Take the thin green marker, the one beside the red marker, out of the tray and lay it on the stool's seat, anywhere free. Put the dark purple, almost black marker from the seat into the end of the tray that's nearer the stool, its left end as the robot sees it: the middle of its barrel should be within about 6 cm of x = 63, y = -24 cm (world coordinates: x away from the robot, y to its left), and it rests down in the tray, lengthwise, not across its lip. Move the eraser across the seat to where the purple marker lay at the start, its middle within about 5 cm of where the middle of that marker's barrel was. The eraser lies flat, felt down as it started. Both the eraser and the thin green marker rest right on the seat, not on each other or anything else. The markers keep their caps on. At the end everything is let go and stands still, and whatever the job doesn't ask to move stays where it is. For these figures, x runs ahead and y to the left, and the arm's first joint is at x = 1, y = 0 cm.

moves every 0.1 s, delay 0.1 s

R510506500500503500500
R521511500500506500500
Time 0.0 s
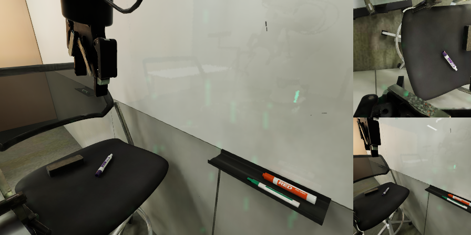C523 R458525338478596517433473569085e391424248

R542523500500514500460
R560533499500522500460
R573540500499530500460
R581543501498536501460
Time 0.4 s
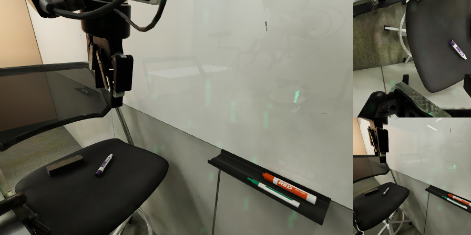C523 R469532337483596521442473577068e395422254

R584545503498541501460
R586546504498544501460
R587546504497547501460
R587547504497548501463
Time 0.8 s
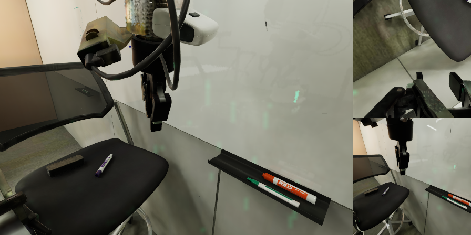C523 R492544337493596526478473594033e408421269

R588547504497548501472
R589547503497548501481
R589548502497546501489
R590548502498545500500
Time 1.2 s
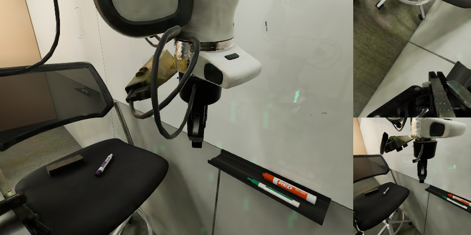C523 R519559336507597523530476592001e426427288

R591549503498541500500
R591549503498538500500
R590549503499529500500
R589548503499522500499
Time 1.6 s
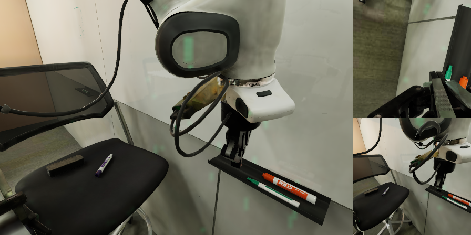C523 R539570336514597518560477577001e439438301

R575541503500513500499
R561534504501507501499
R539522507502504502499
R522511509503503502499
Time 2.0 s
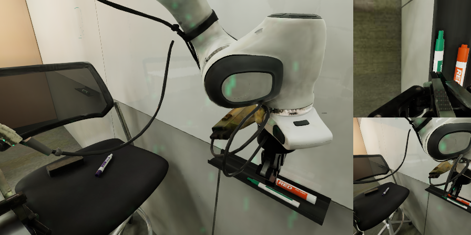C523 R561582334518597513569478569001e452453309

R510504509503502503499
R504500509503502503499
R502499507503502503499
R501500505503501502499
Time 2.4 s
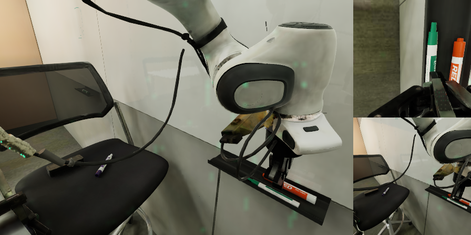C523 R563583335518597513570478568001e455456310

R501501504
R500502502
R500502501
hold
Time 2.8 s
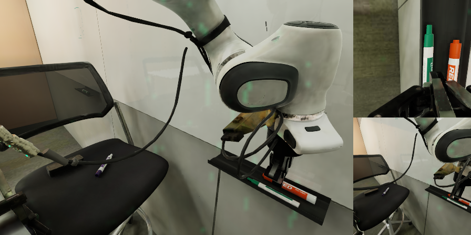C523 R564583336517597515571477567001e456456309

hold
hold
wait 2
R499505500
R499510501
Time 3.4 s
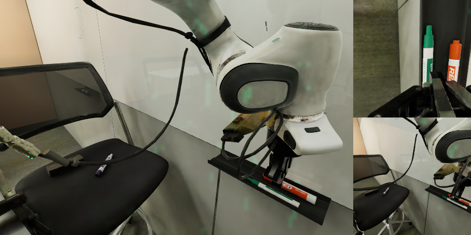C523 R564584336516597516571477567001e456457310

R499513500
R500515500
R503513499
R504511499
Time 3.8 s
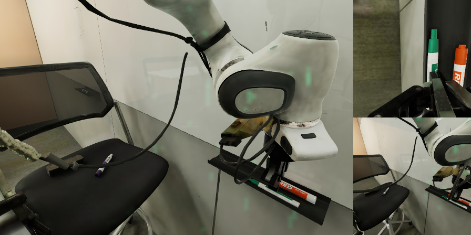C523 R562587337515598516571478567001e457458310

R505508499
R505507499
R505506499
R504507499
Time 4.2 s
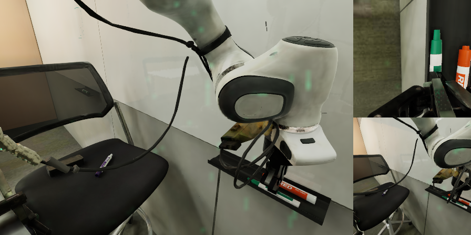C523 R562589337514598516571478567001e458459310

R504507499
R504506499
R504506499
R505506500
R506506501
R506506501
R506506502
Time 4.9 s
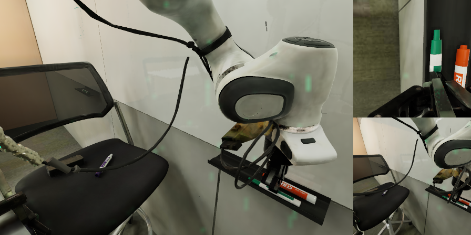C523 R563589337515597517571477567001e458460310

R506507503
R506507503
R506507503
R504507502
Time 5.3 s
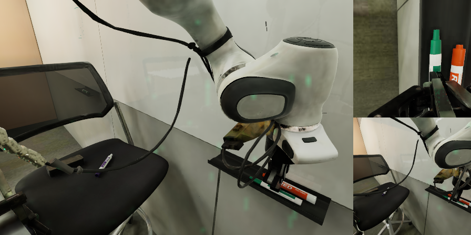C523 R565589338516597517570477567001e458461310

R503507501
R501507499
R500507499
R500507499
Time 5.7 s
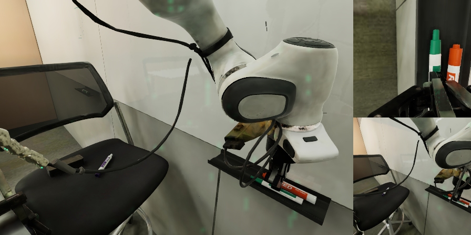C523 R566589339517597517570476568001e459461311

R500507499
R500507499
R500507499
R500507499
R500507499
R500507498
R500507498
R500507498
R499500498
R499494498
R499492498
R499490498
R501489498498500501522
R503488498498499501522
R503490498498499501520
R502492497498499501511
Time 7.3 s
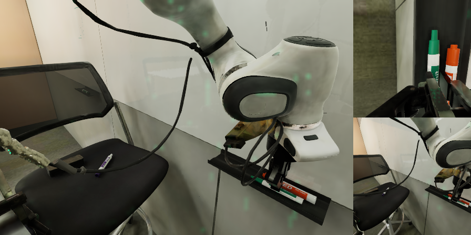C523 R566588340517597517569476568020e459462311

R501498496
R500502495
R500504496
R501504497
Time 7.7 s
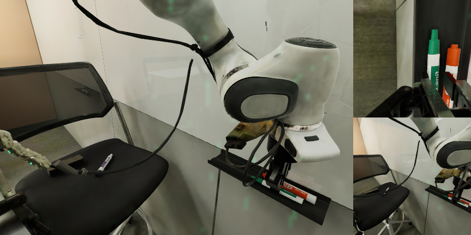C523 R566589339516597517569477568023e459462311

R502501498
R501500498
R501501497
R500501497
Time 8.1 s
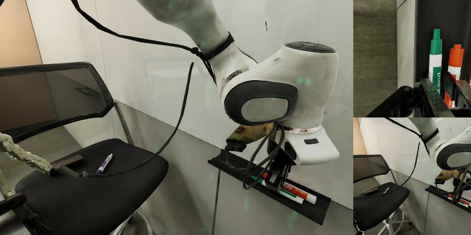C523 R567590339516597516569477569023e460463311

R500501497
R500501497
R500501497
R500501498
R500501498
R500501498
R500501498
R500501498
R499501498
R499501498
R499501498
R499501498
R499501498
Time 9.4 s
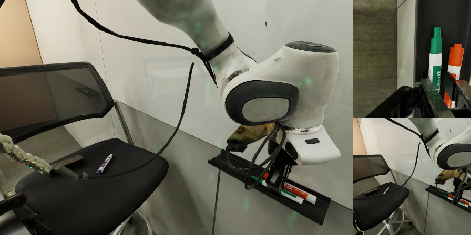C523 R567590339516597516569478569023e460464311

R499501499500501500477
R499501499500501500477
R498500499500500500480
R498499500500500500484
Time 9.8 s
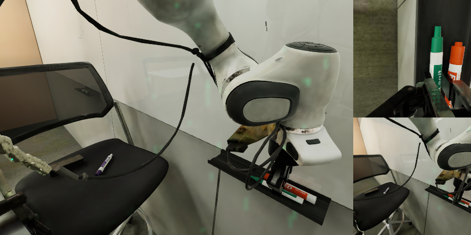C523 R567590338516597516569478569016e460463311

R498499500500500500484
R498499500500500500484
R494489498
R491478495
R472464495
R454450495
R430451503500497500490
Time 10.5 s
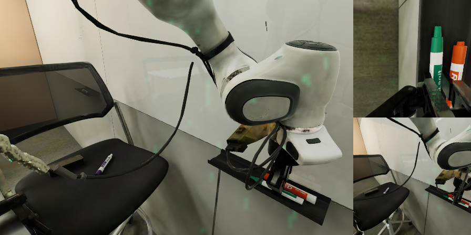C523 R564588337515598515569479570016e457460311

R413457511500492500490
R402471520499483500490
R399482523498475500490
R403490529497466499490
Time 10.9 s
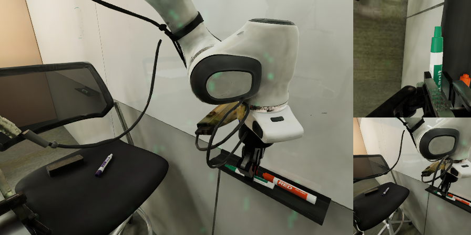C523 R545582343512598514562481576016e448449310

R409494532497461499490
R416495535497457498490
R422496537497454498490
R427496538497453497490
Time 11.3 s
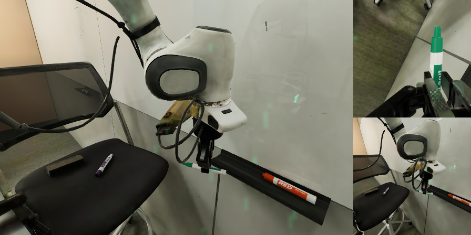C523 R519586355504599512528487595016e439443311

R431496538497453496490
R433497538498452495490
R433498539498452494490
R432498540498452494490
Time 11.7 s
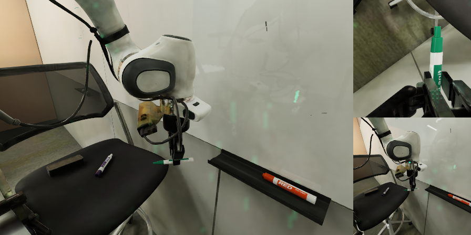C523 R496590370500600508475492596016e433442315

R431499541499453494490
R432503542499455494490
R433508542500457493490
R440523539501461493490
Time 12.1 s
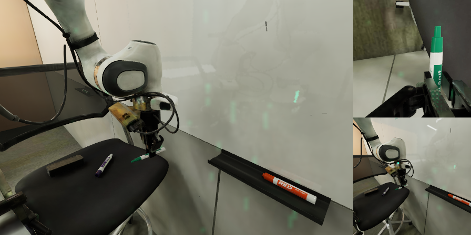C523 R477593382500600505438496578016e428443319

R447537536501465494490
R464555525501476495490
R481567519501485496490
R495562513502492497490
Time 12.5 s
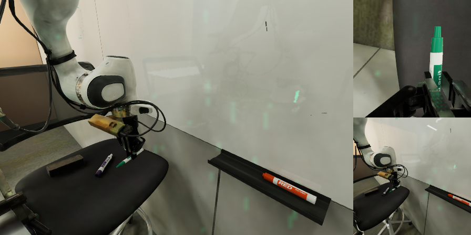C523 R459605391502600504417499556016e425450328

R503553511502495497490
R506536511503496498490
R507521512503497498490
R506506512503497498490
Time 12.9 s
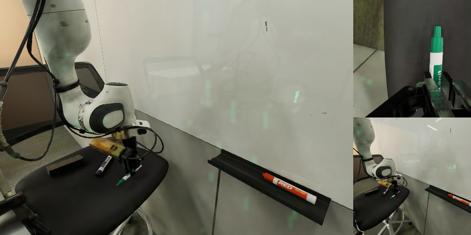C523 R458623391503600503415501553016e427463336

R506497511503497498490
R504492510503497498490
R504491508503498498490
R503491506503498499490
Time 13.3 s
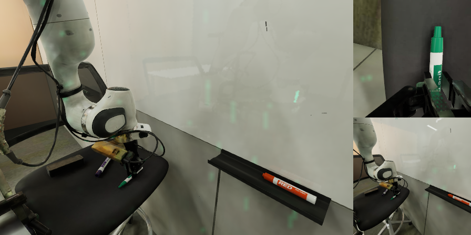C523 R459626393503600504415501552016e428466338

R503491506502498499490
R502492504
R501493503
R500494501
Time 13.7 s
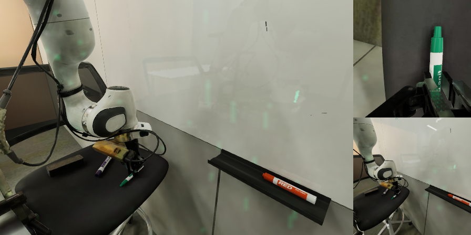C523 R459625394504600505414501551016e428466338

R499494499
R499495498
R498496498
R498498497
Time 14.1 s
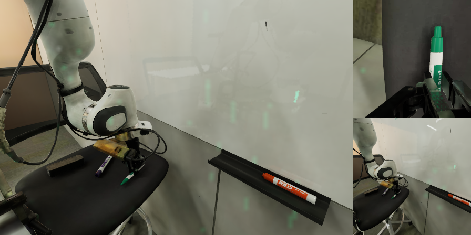C523 R460624395504600506414500551016e428465338

R497499496
R497500496
R498500498
hold
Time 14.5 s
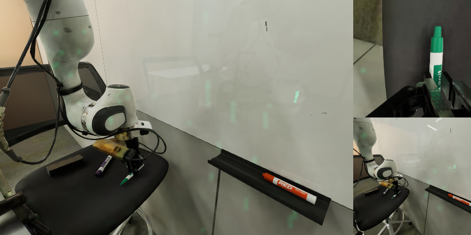C523 R459624394504600506414500551016e428465337

hold
hold
hold
hold
R501500499500500500524
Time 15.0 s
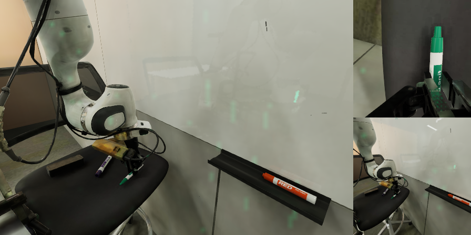C523 R459624394504600506414500551016e428465337

R501500499500500500524
R501500499500500500524
R501500499500500500516
R501491499500500500508
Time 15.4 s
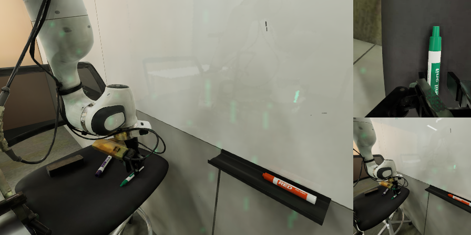C523 R459624394504600506414500551036e428464337

R501483499
R496465502500498500500
R490451505499497500500
R471453515498490499500
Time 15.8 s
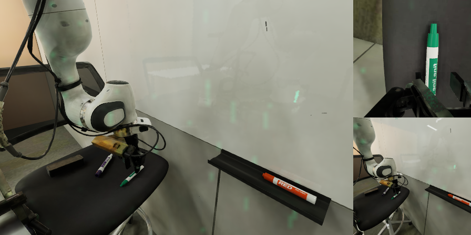C523 R459617396504600507413500550040e425460335

R455460523497483499500
R441477529496477498500
R437492532495473497500
R443502533495474497500
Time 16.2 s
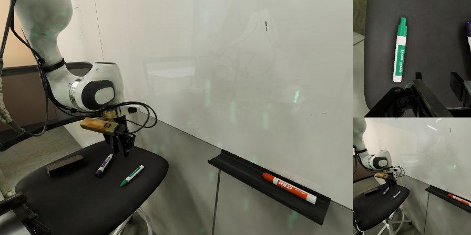C523 R445607403502600505407500536040e418453333

R450506535496476497500
R466508532497483497500
R477511528498488497500
R491513520498493497500
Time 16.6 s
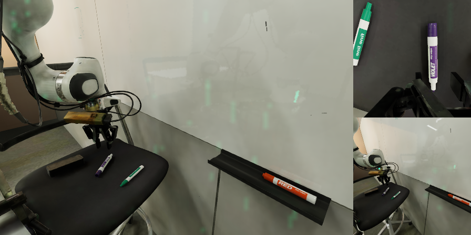C523 R426605411502600502401502515040e410453335

R501513514499495497500
R507512510499497498500
R508511508500498498500
R508510507
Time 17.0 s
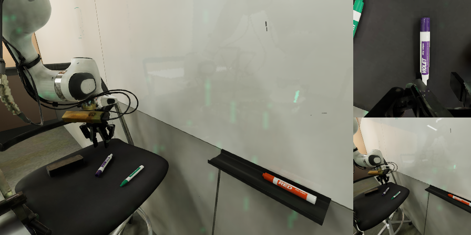C523 R424606413503600501401502511040e408455336

R507510507
R506509507
R504507506
R502504504
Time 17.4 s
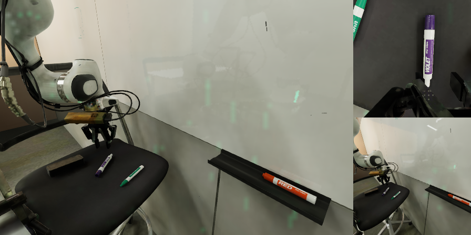C523 R425607414504600501400504509040e409457337

R500501502
hold
R499498499
R498498499
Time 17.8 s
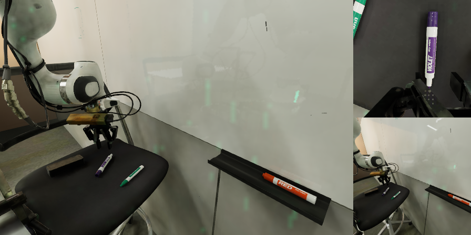C523 R426609415504600501400504508040e409458338

R498498499
R498498499
R498498499
R498498499
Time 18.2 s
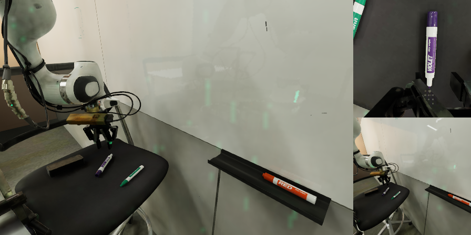C523 R426608415504600501401504509040e409458338

R498498499
R498498499
R499505497
R499512495
R499527490
R499541488
R500546488
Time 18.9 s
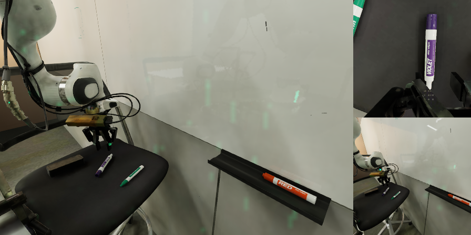C523 R425611414504600501401504509040e409459339

R500545490
R501536494
R501527498
R502517503
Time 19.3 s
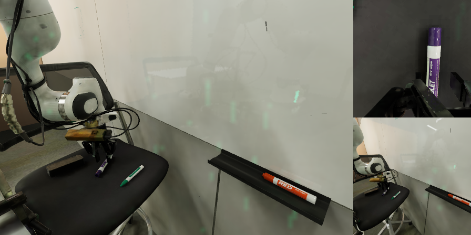C523 R425622409504600501401504509040e409465342

R502510505
R502507506
R502506506
R502506505
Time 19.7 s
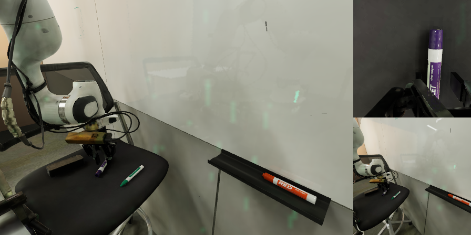C523 R425624409505600501401504509040e409467343

R502507504
R502506503
R501505502
R500503502
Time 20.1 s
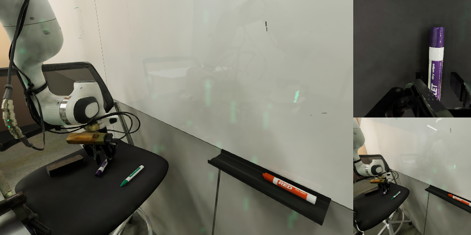C523 R425625410504600501401504509040e410468343

hold
hold
hold
hold
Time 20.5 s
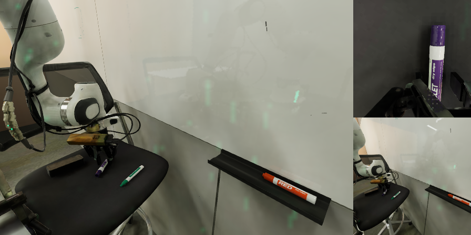C523 R425626411504600502401504509040e410469344

hold
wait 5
R500499499499500500460
R500499499499500500460
R500499499499500500463
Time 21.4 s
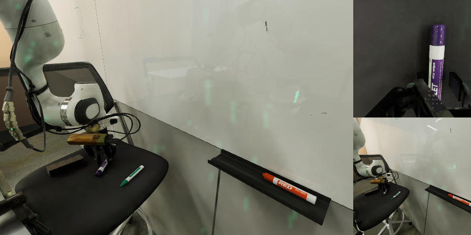C523 R425626411504600502401504509033e410469344

R500500499499500500472
R500500499499500500481
R500500499499500500482
R500499499499500500482
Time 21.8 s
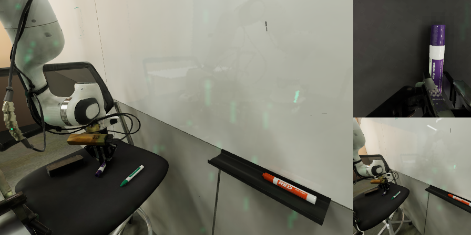C523 R425626410504600502401504509018e410469344

R500499499499500500482
R500488499
R500477499
R503454498
R505434495500502500490
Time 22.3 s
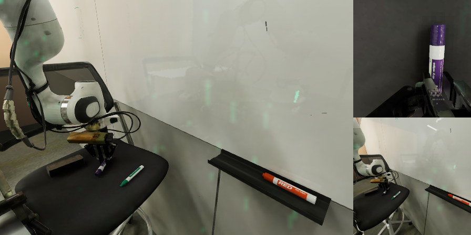C523 R425624411504600501401504510018e410467343

R519422486500511501490
R532417476500521502490
R549430465501532503490
R561444457501538504490
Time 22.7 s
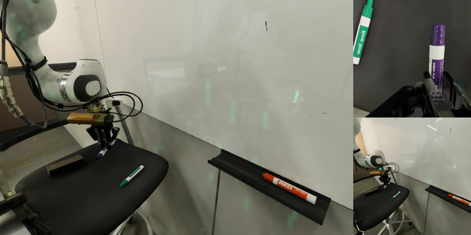C523 R433601410503600501403502525018e412453334

R566460454502543505490
R566471455502545505490
R563477458503547504490
R559479462503547504490
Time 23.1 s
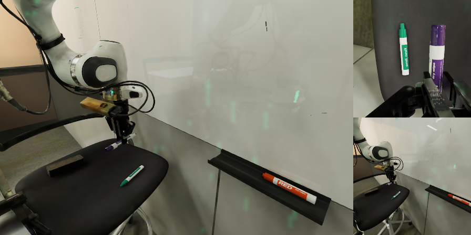C523 R452592400499600503420498560018e417444325

R556479465504548504490
R555478467505548503490
R555478468505548502490
R555478468505548502490
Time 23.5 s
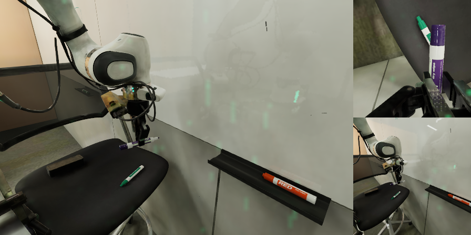C523 R474586389498600508463492592018e422441319

R557478469506548501490
R558478468506548501490
R562478467506548499490
R565478466506548498490
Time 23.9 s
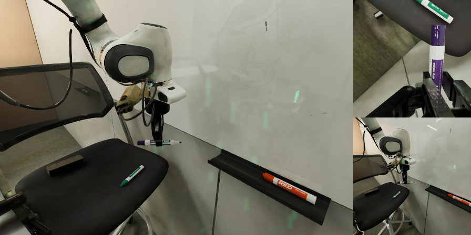C523 R489581381500599513504487599018e425439316

R570481467506547497490
R575484468506546497490
R581491470505543496490
R586499472504539496490
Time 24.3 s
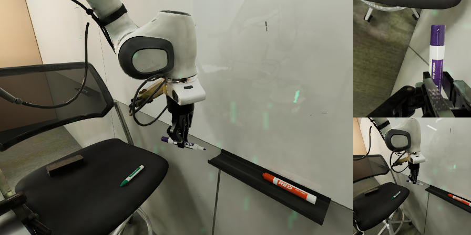C523 R509576370508598516548482586018e428439313

R586511475502528496490
R585520478501518497490
R572523483500510498490
R560522488499506499490
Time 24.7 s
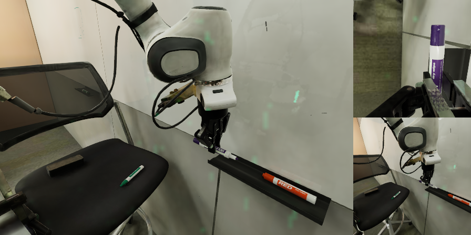C523 R534576360515598516570478568018e436444315

R539517497
R523511503
R512507505
R507505504
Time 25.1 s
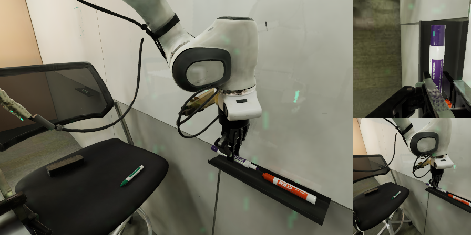C523 R542580359516598514571479567018e442450317

R506504502
R506503500
R506503499
R505503499
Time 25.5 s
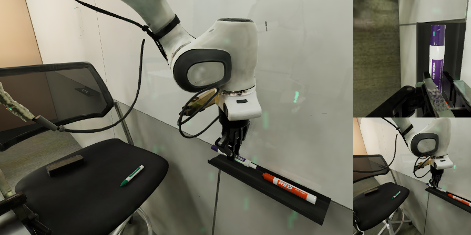C523 R543580359516598515571479567018e442450318

R503502500
hold
hold
hold
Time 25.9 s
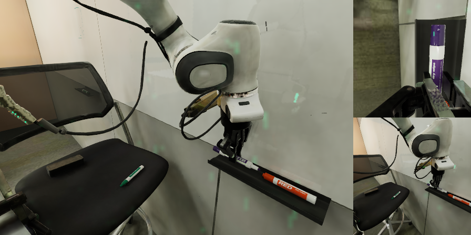C523 R544581359516598515571478567018e443451318

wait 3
R503507502
R506515504
R507520504
R508522503
R507521502
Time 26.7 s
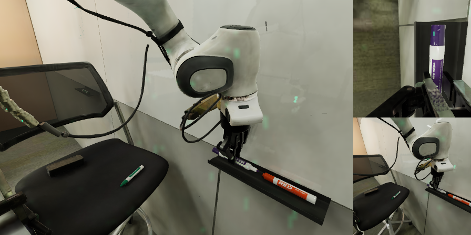C523 R544585360515598515571479567018e445454319

R506519502
R505512502
R505507501
R505502501
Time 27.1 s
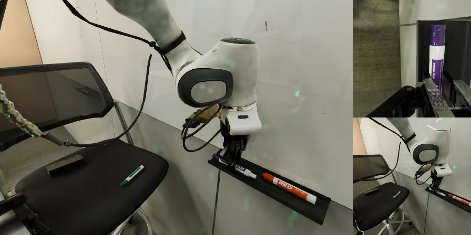C523 R545589360515598515571479567018e446457320

R504500501
R503500501
R503500500
R502501500
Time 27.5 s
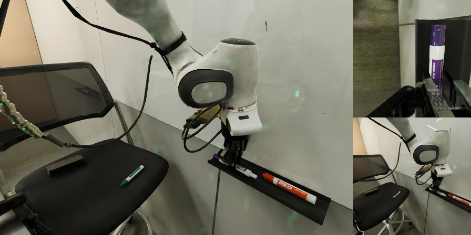C523 R545589361515598515571479567018e447457320

hold
hold
R500500500500500499514
R500500500500500500506
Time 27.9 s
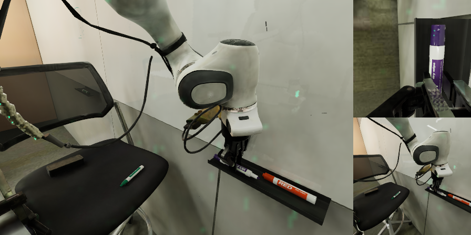C523 R546589361516598515571478567018e447457320

R500500500500500500506
hold
R497489498
R494478496
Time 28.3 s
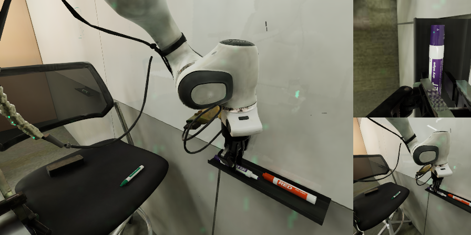C523 R546589361516598515571478567024e446457320

R475464496
R456452496
R429457500499498501500
R409467503499498502500
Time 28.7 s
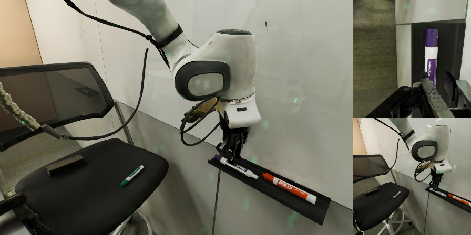C523 R541581363517597516570476568024e441451319

R399481505498493503540
R396490504497489503540
R400495505496484503540
R403497507496481503540
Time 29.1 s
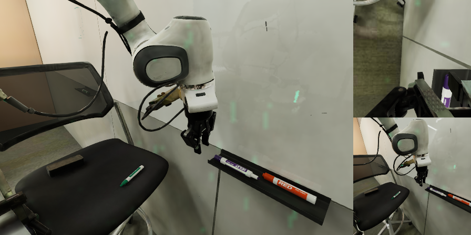C523 R517578369514598517564478574039e430442316

R405498510496477503532
R407498512496474503524
R409499513496471503515
R411499513495470503507
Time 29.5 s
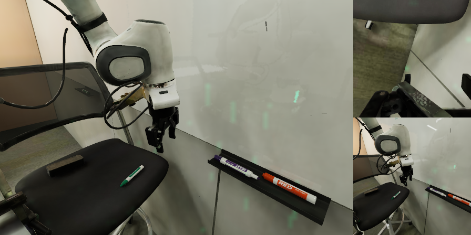C523 R491580376507599515545483588072e422437314

R413500513495468502500
R413500513494467502500
R413501513494467502500
R414501513493466502500
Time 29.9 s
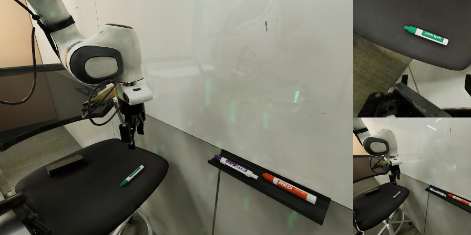C523 R465583384501599512514488598075e415435314

R415501512493466502500
R416501512492466501500
R418502513492467500500
R419503515492468499500
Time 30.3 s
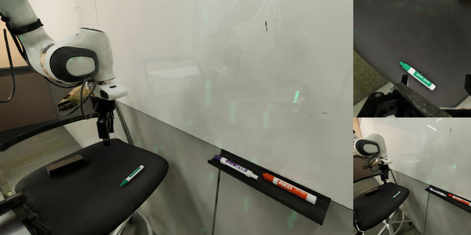C523 R435585392497600506475494597075e408435317

R421505517492470498500
R423508518492471498500
R426515519493474497500
R428520520493476497500
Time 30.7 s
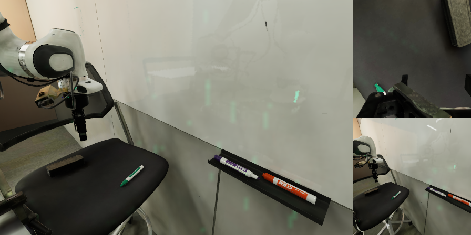C523 R412585399496600501450497587075e401437319

R435532518493479496500
R442542517494482496500
R460545513495488496500
R474544509496494496500
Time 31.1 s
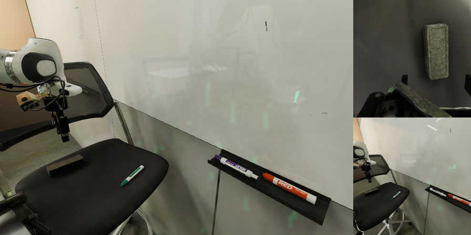C523 R390593405497600497432500573075e394443326

R491531506497498496500
R500517504498500496500
R503506503499501497500
R504500501499501497500
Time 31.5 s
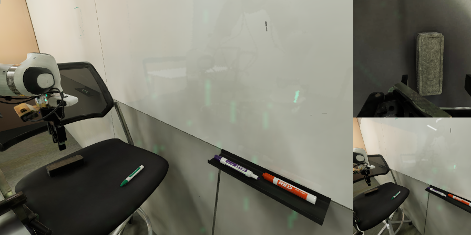C523 R385603407498600494429503570075e391451333

R504499499499501497500
R504499497499501497500
R504500496499501497500
R504500496
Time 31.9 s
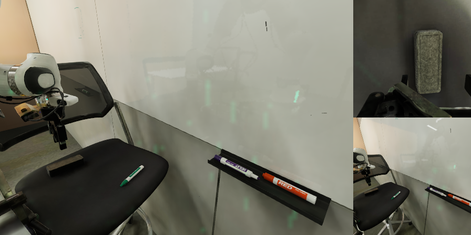C523 R385602408499600495429503570075e390451333

R503500496
R501500496
R500500497
R499499498
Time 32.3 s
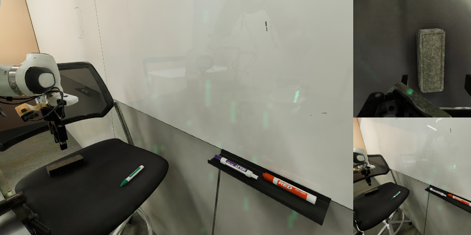C523 R386603407501600494430505571075e390451333

R500499498
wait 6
R499508500
R499517501500499501500
R498537502500497501500
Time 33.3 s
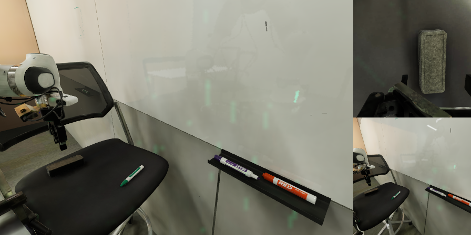C523 R386603406501600493430506571075e390452333

R496556504500496501500
R495562508501496501500
R494562511502497501500
R494550513502497502500
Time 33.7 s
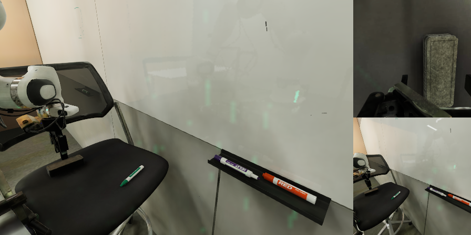C523 R386614404502600491429508570075e389458337

R494538514502498502500
R494523514502498503500
R495513514502498503500
R497511510502499503500
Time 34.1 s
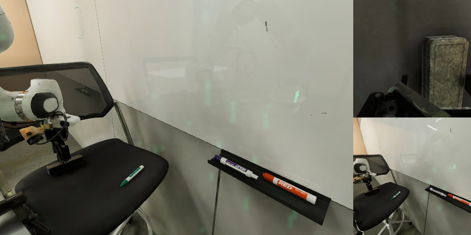C523 R385623405503600492428508569075e387466342

R498510508501499503500
R497509507501499503460
R497508507502499503460
R497507506502499502460
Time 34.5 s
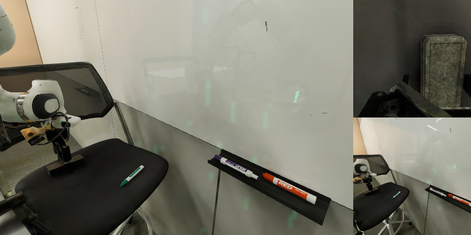C523 R385625406502600492428507569067e388467342

R498505504501500502460
R498503502500500501460
R498502501500500501460
R498503500500500500460
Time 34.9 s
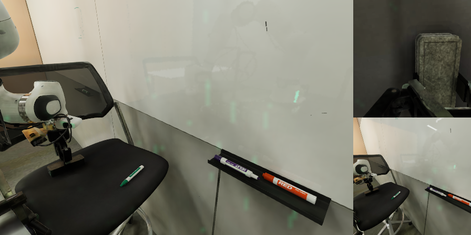C523 R385625407501600493427505568048e389468343

R499502499500500500460
R499502499
R499502499
R499502499
R499502499
R499502499
R499502499
R499502499
R499502499
R499491499
R500481499
R516468501
R533455502501500499490
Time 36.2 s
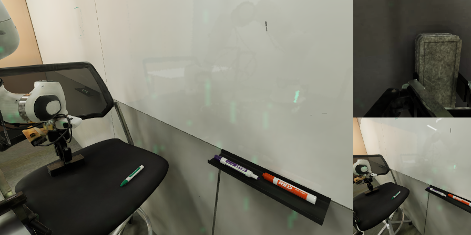C523 R385625408500600494427505568048e390467343

R559454503503500498490
R579459500503500497490
R589466497504500497490
R591473496504500497490
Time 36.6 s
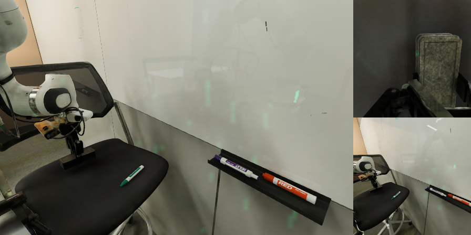C523 R400619412502600497427503568048e395464342

R575489495503499497490
R558503495502499497490
R533509495501499498490
R516513497
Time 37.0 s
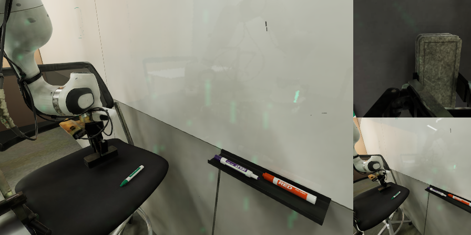C523 R424619411503600501428502569048e405464342

R505512500
R502510503
R502503504
R504498504
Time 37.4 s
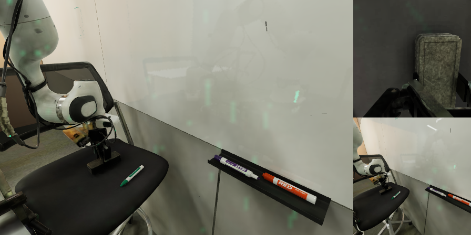C523 R424624410504600500428502569048e406467344

R504495503
R504496502
R504496502
R504495502
R504496502
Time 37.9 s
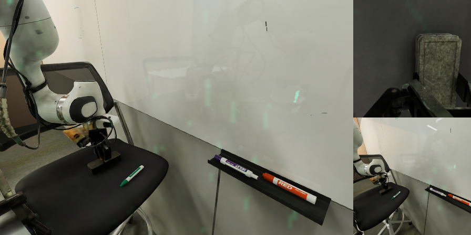C523 R424624411504600501428502569048e406468344

R504496501
R504496500
R503497499
R502497499
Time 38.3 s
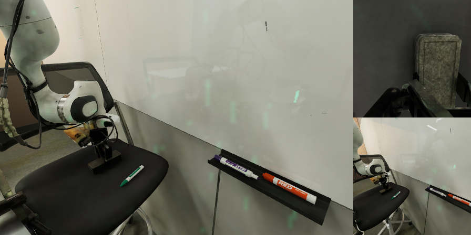C523 R425624411504600501427502568048e407468344

R500497499
R500497499
R499497499
R499497499
R499497499
R499497499
R499497499
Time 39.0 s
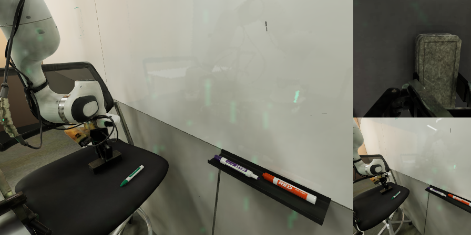C523 R425624411504600501427502568048e407468344

R499498498
R499498498
R499499497
R499499497
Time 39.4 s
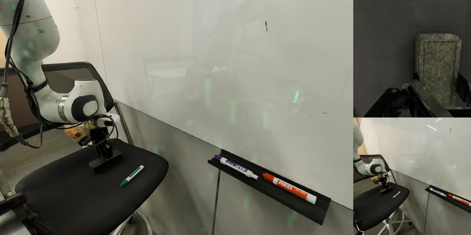C523 R425623412504600501427502569048e407467344

R500500497
R500499497500499500523
R500499497500500500523
R500499498500500500523
R501499500500500500516
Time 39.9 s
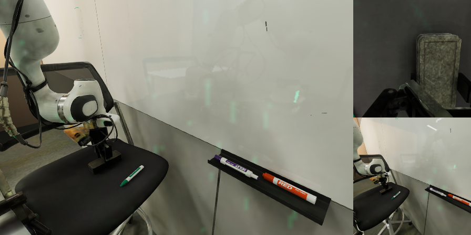C523 R425623411504600501427502569062e407467343

R501492501500500500508
R500484501
R500466500
R499451499
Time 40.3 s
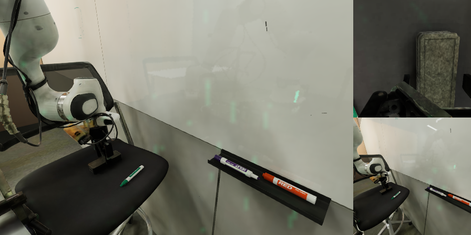C523 R425621411505600502427502569070e407465342

R498439497
R498433496
R498443494
R498455493
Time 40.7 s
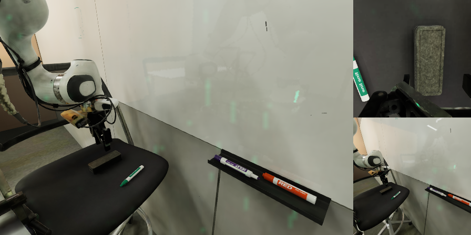C523 R426604413505600502427502569070e405455336

R499475493
R499490495
R499499497
R500503499
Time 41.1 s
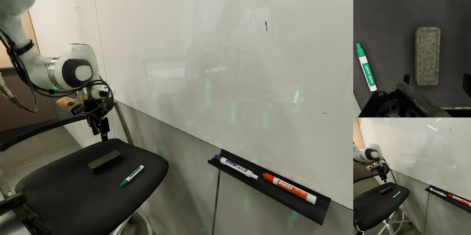C523 R425595411504600502427502569070e405447330

R500503501
R500502502
R500502502
R501502502
R501502502
R501502502
R501502502
R500502503
R500502503
R500502503
R500502502
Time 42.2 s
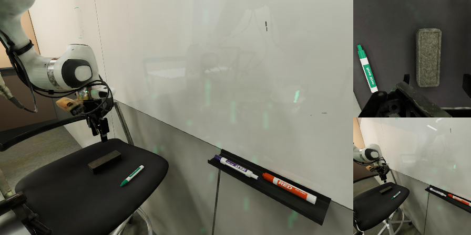C523 R425595411504600501427502569070e405447330

R500501502
hold
hold
hold
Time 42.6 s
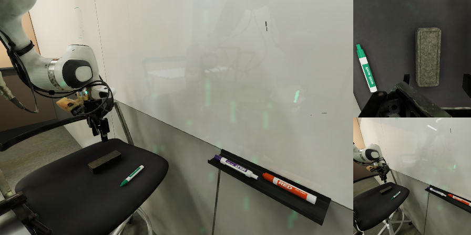C523 R425596411504600501427502569070e405448331

hold
hold
hold
hold
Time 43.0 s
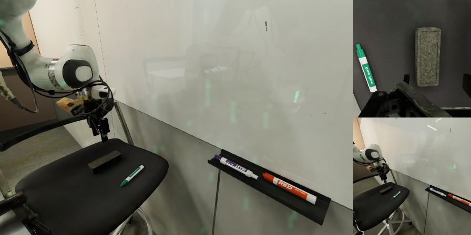C523 R425596411504600501427502569070e405448331

done
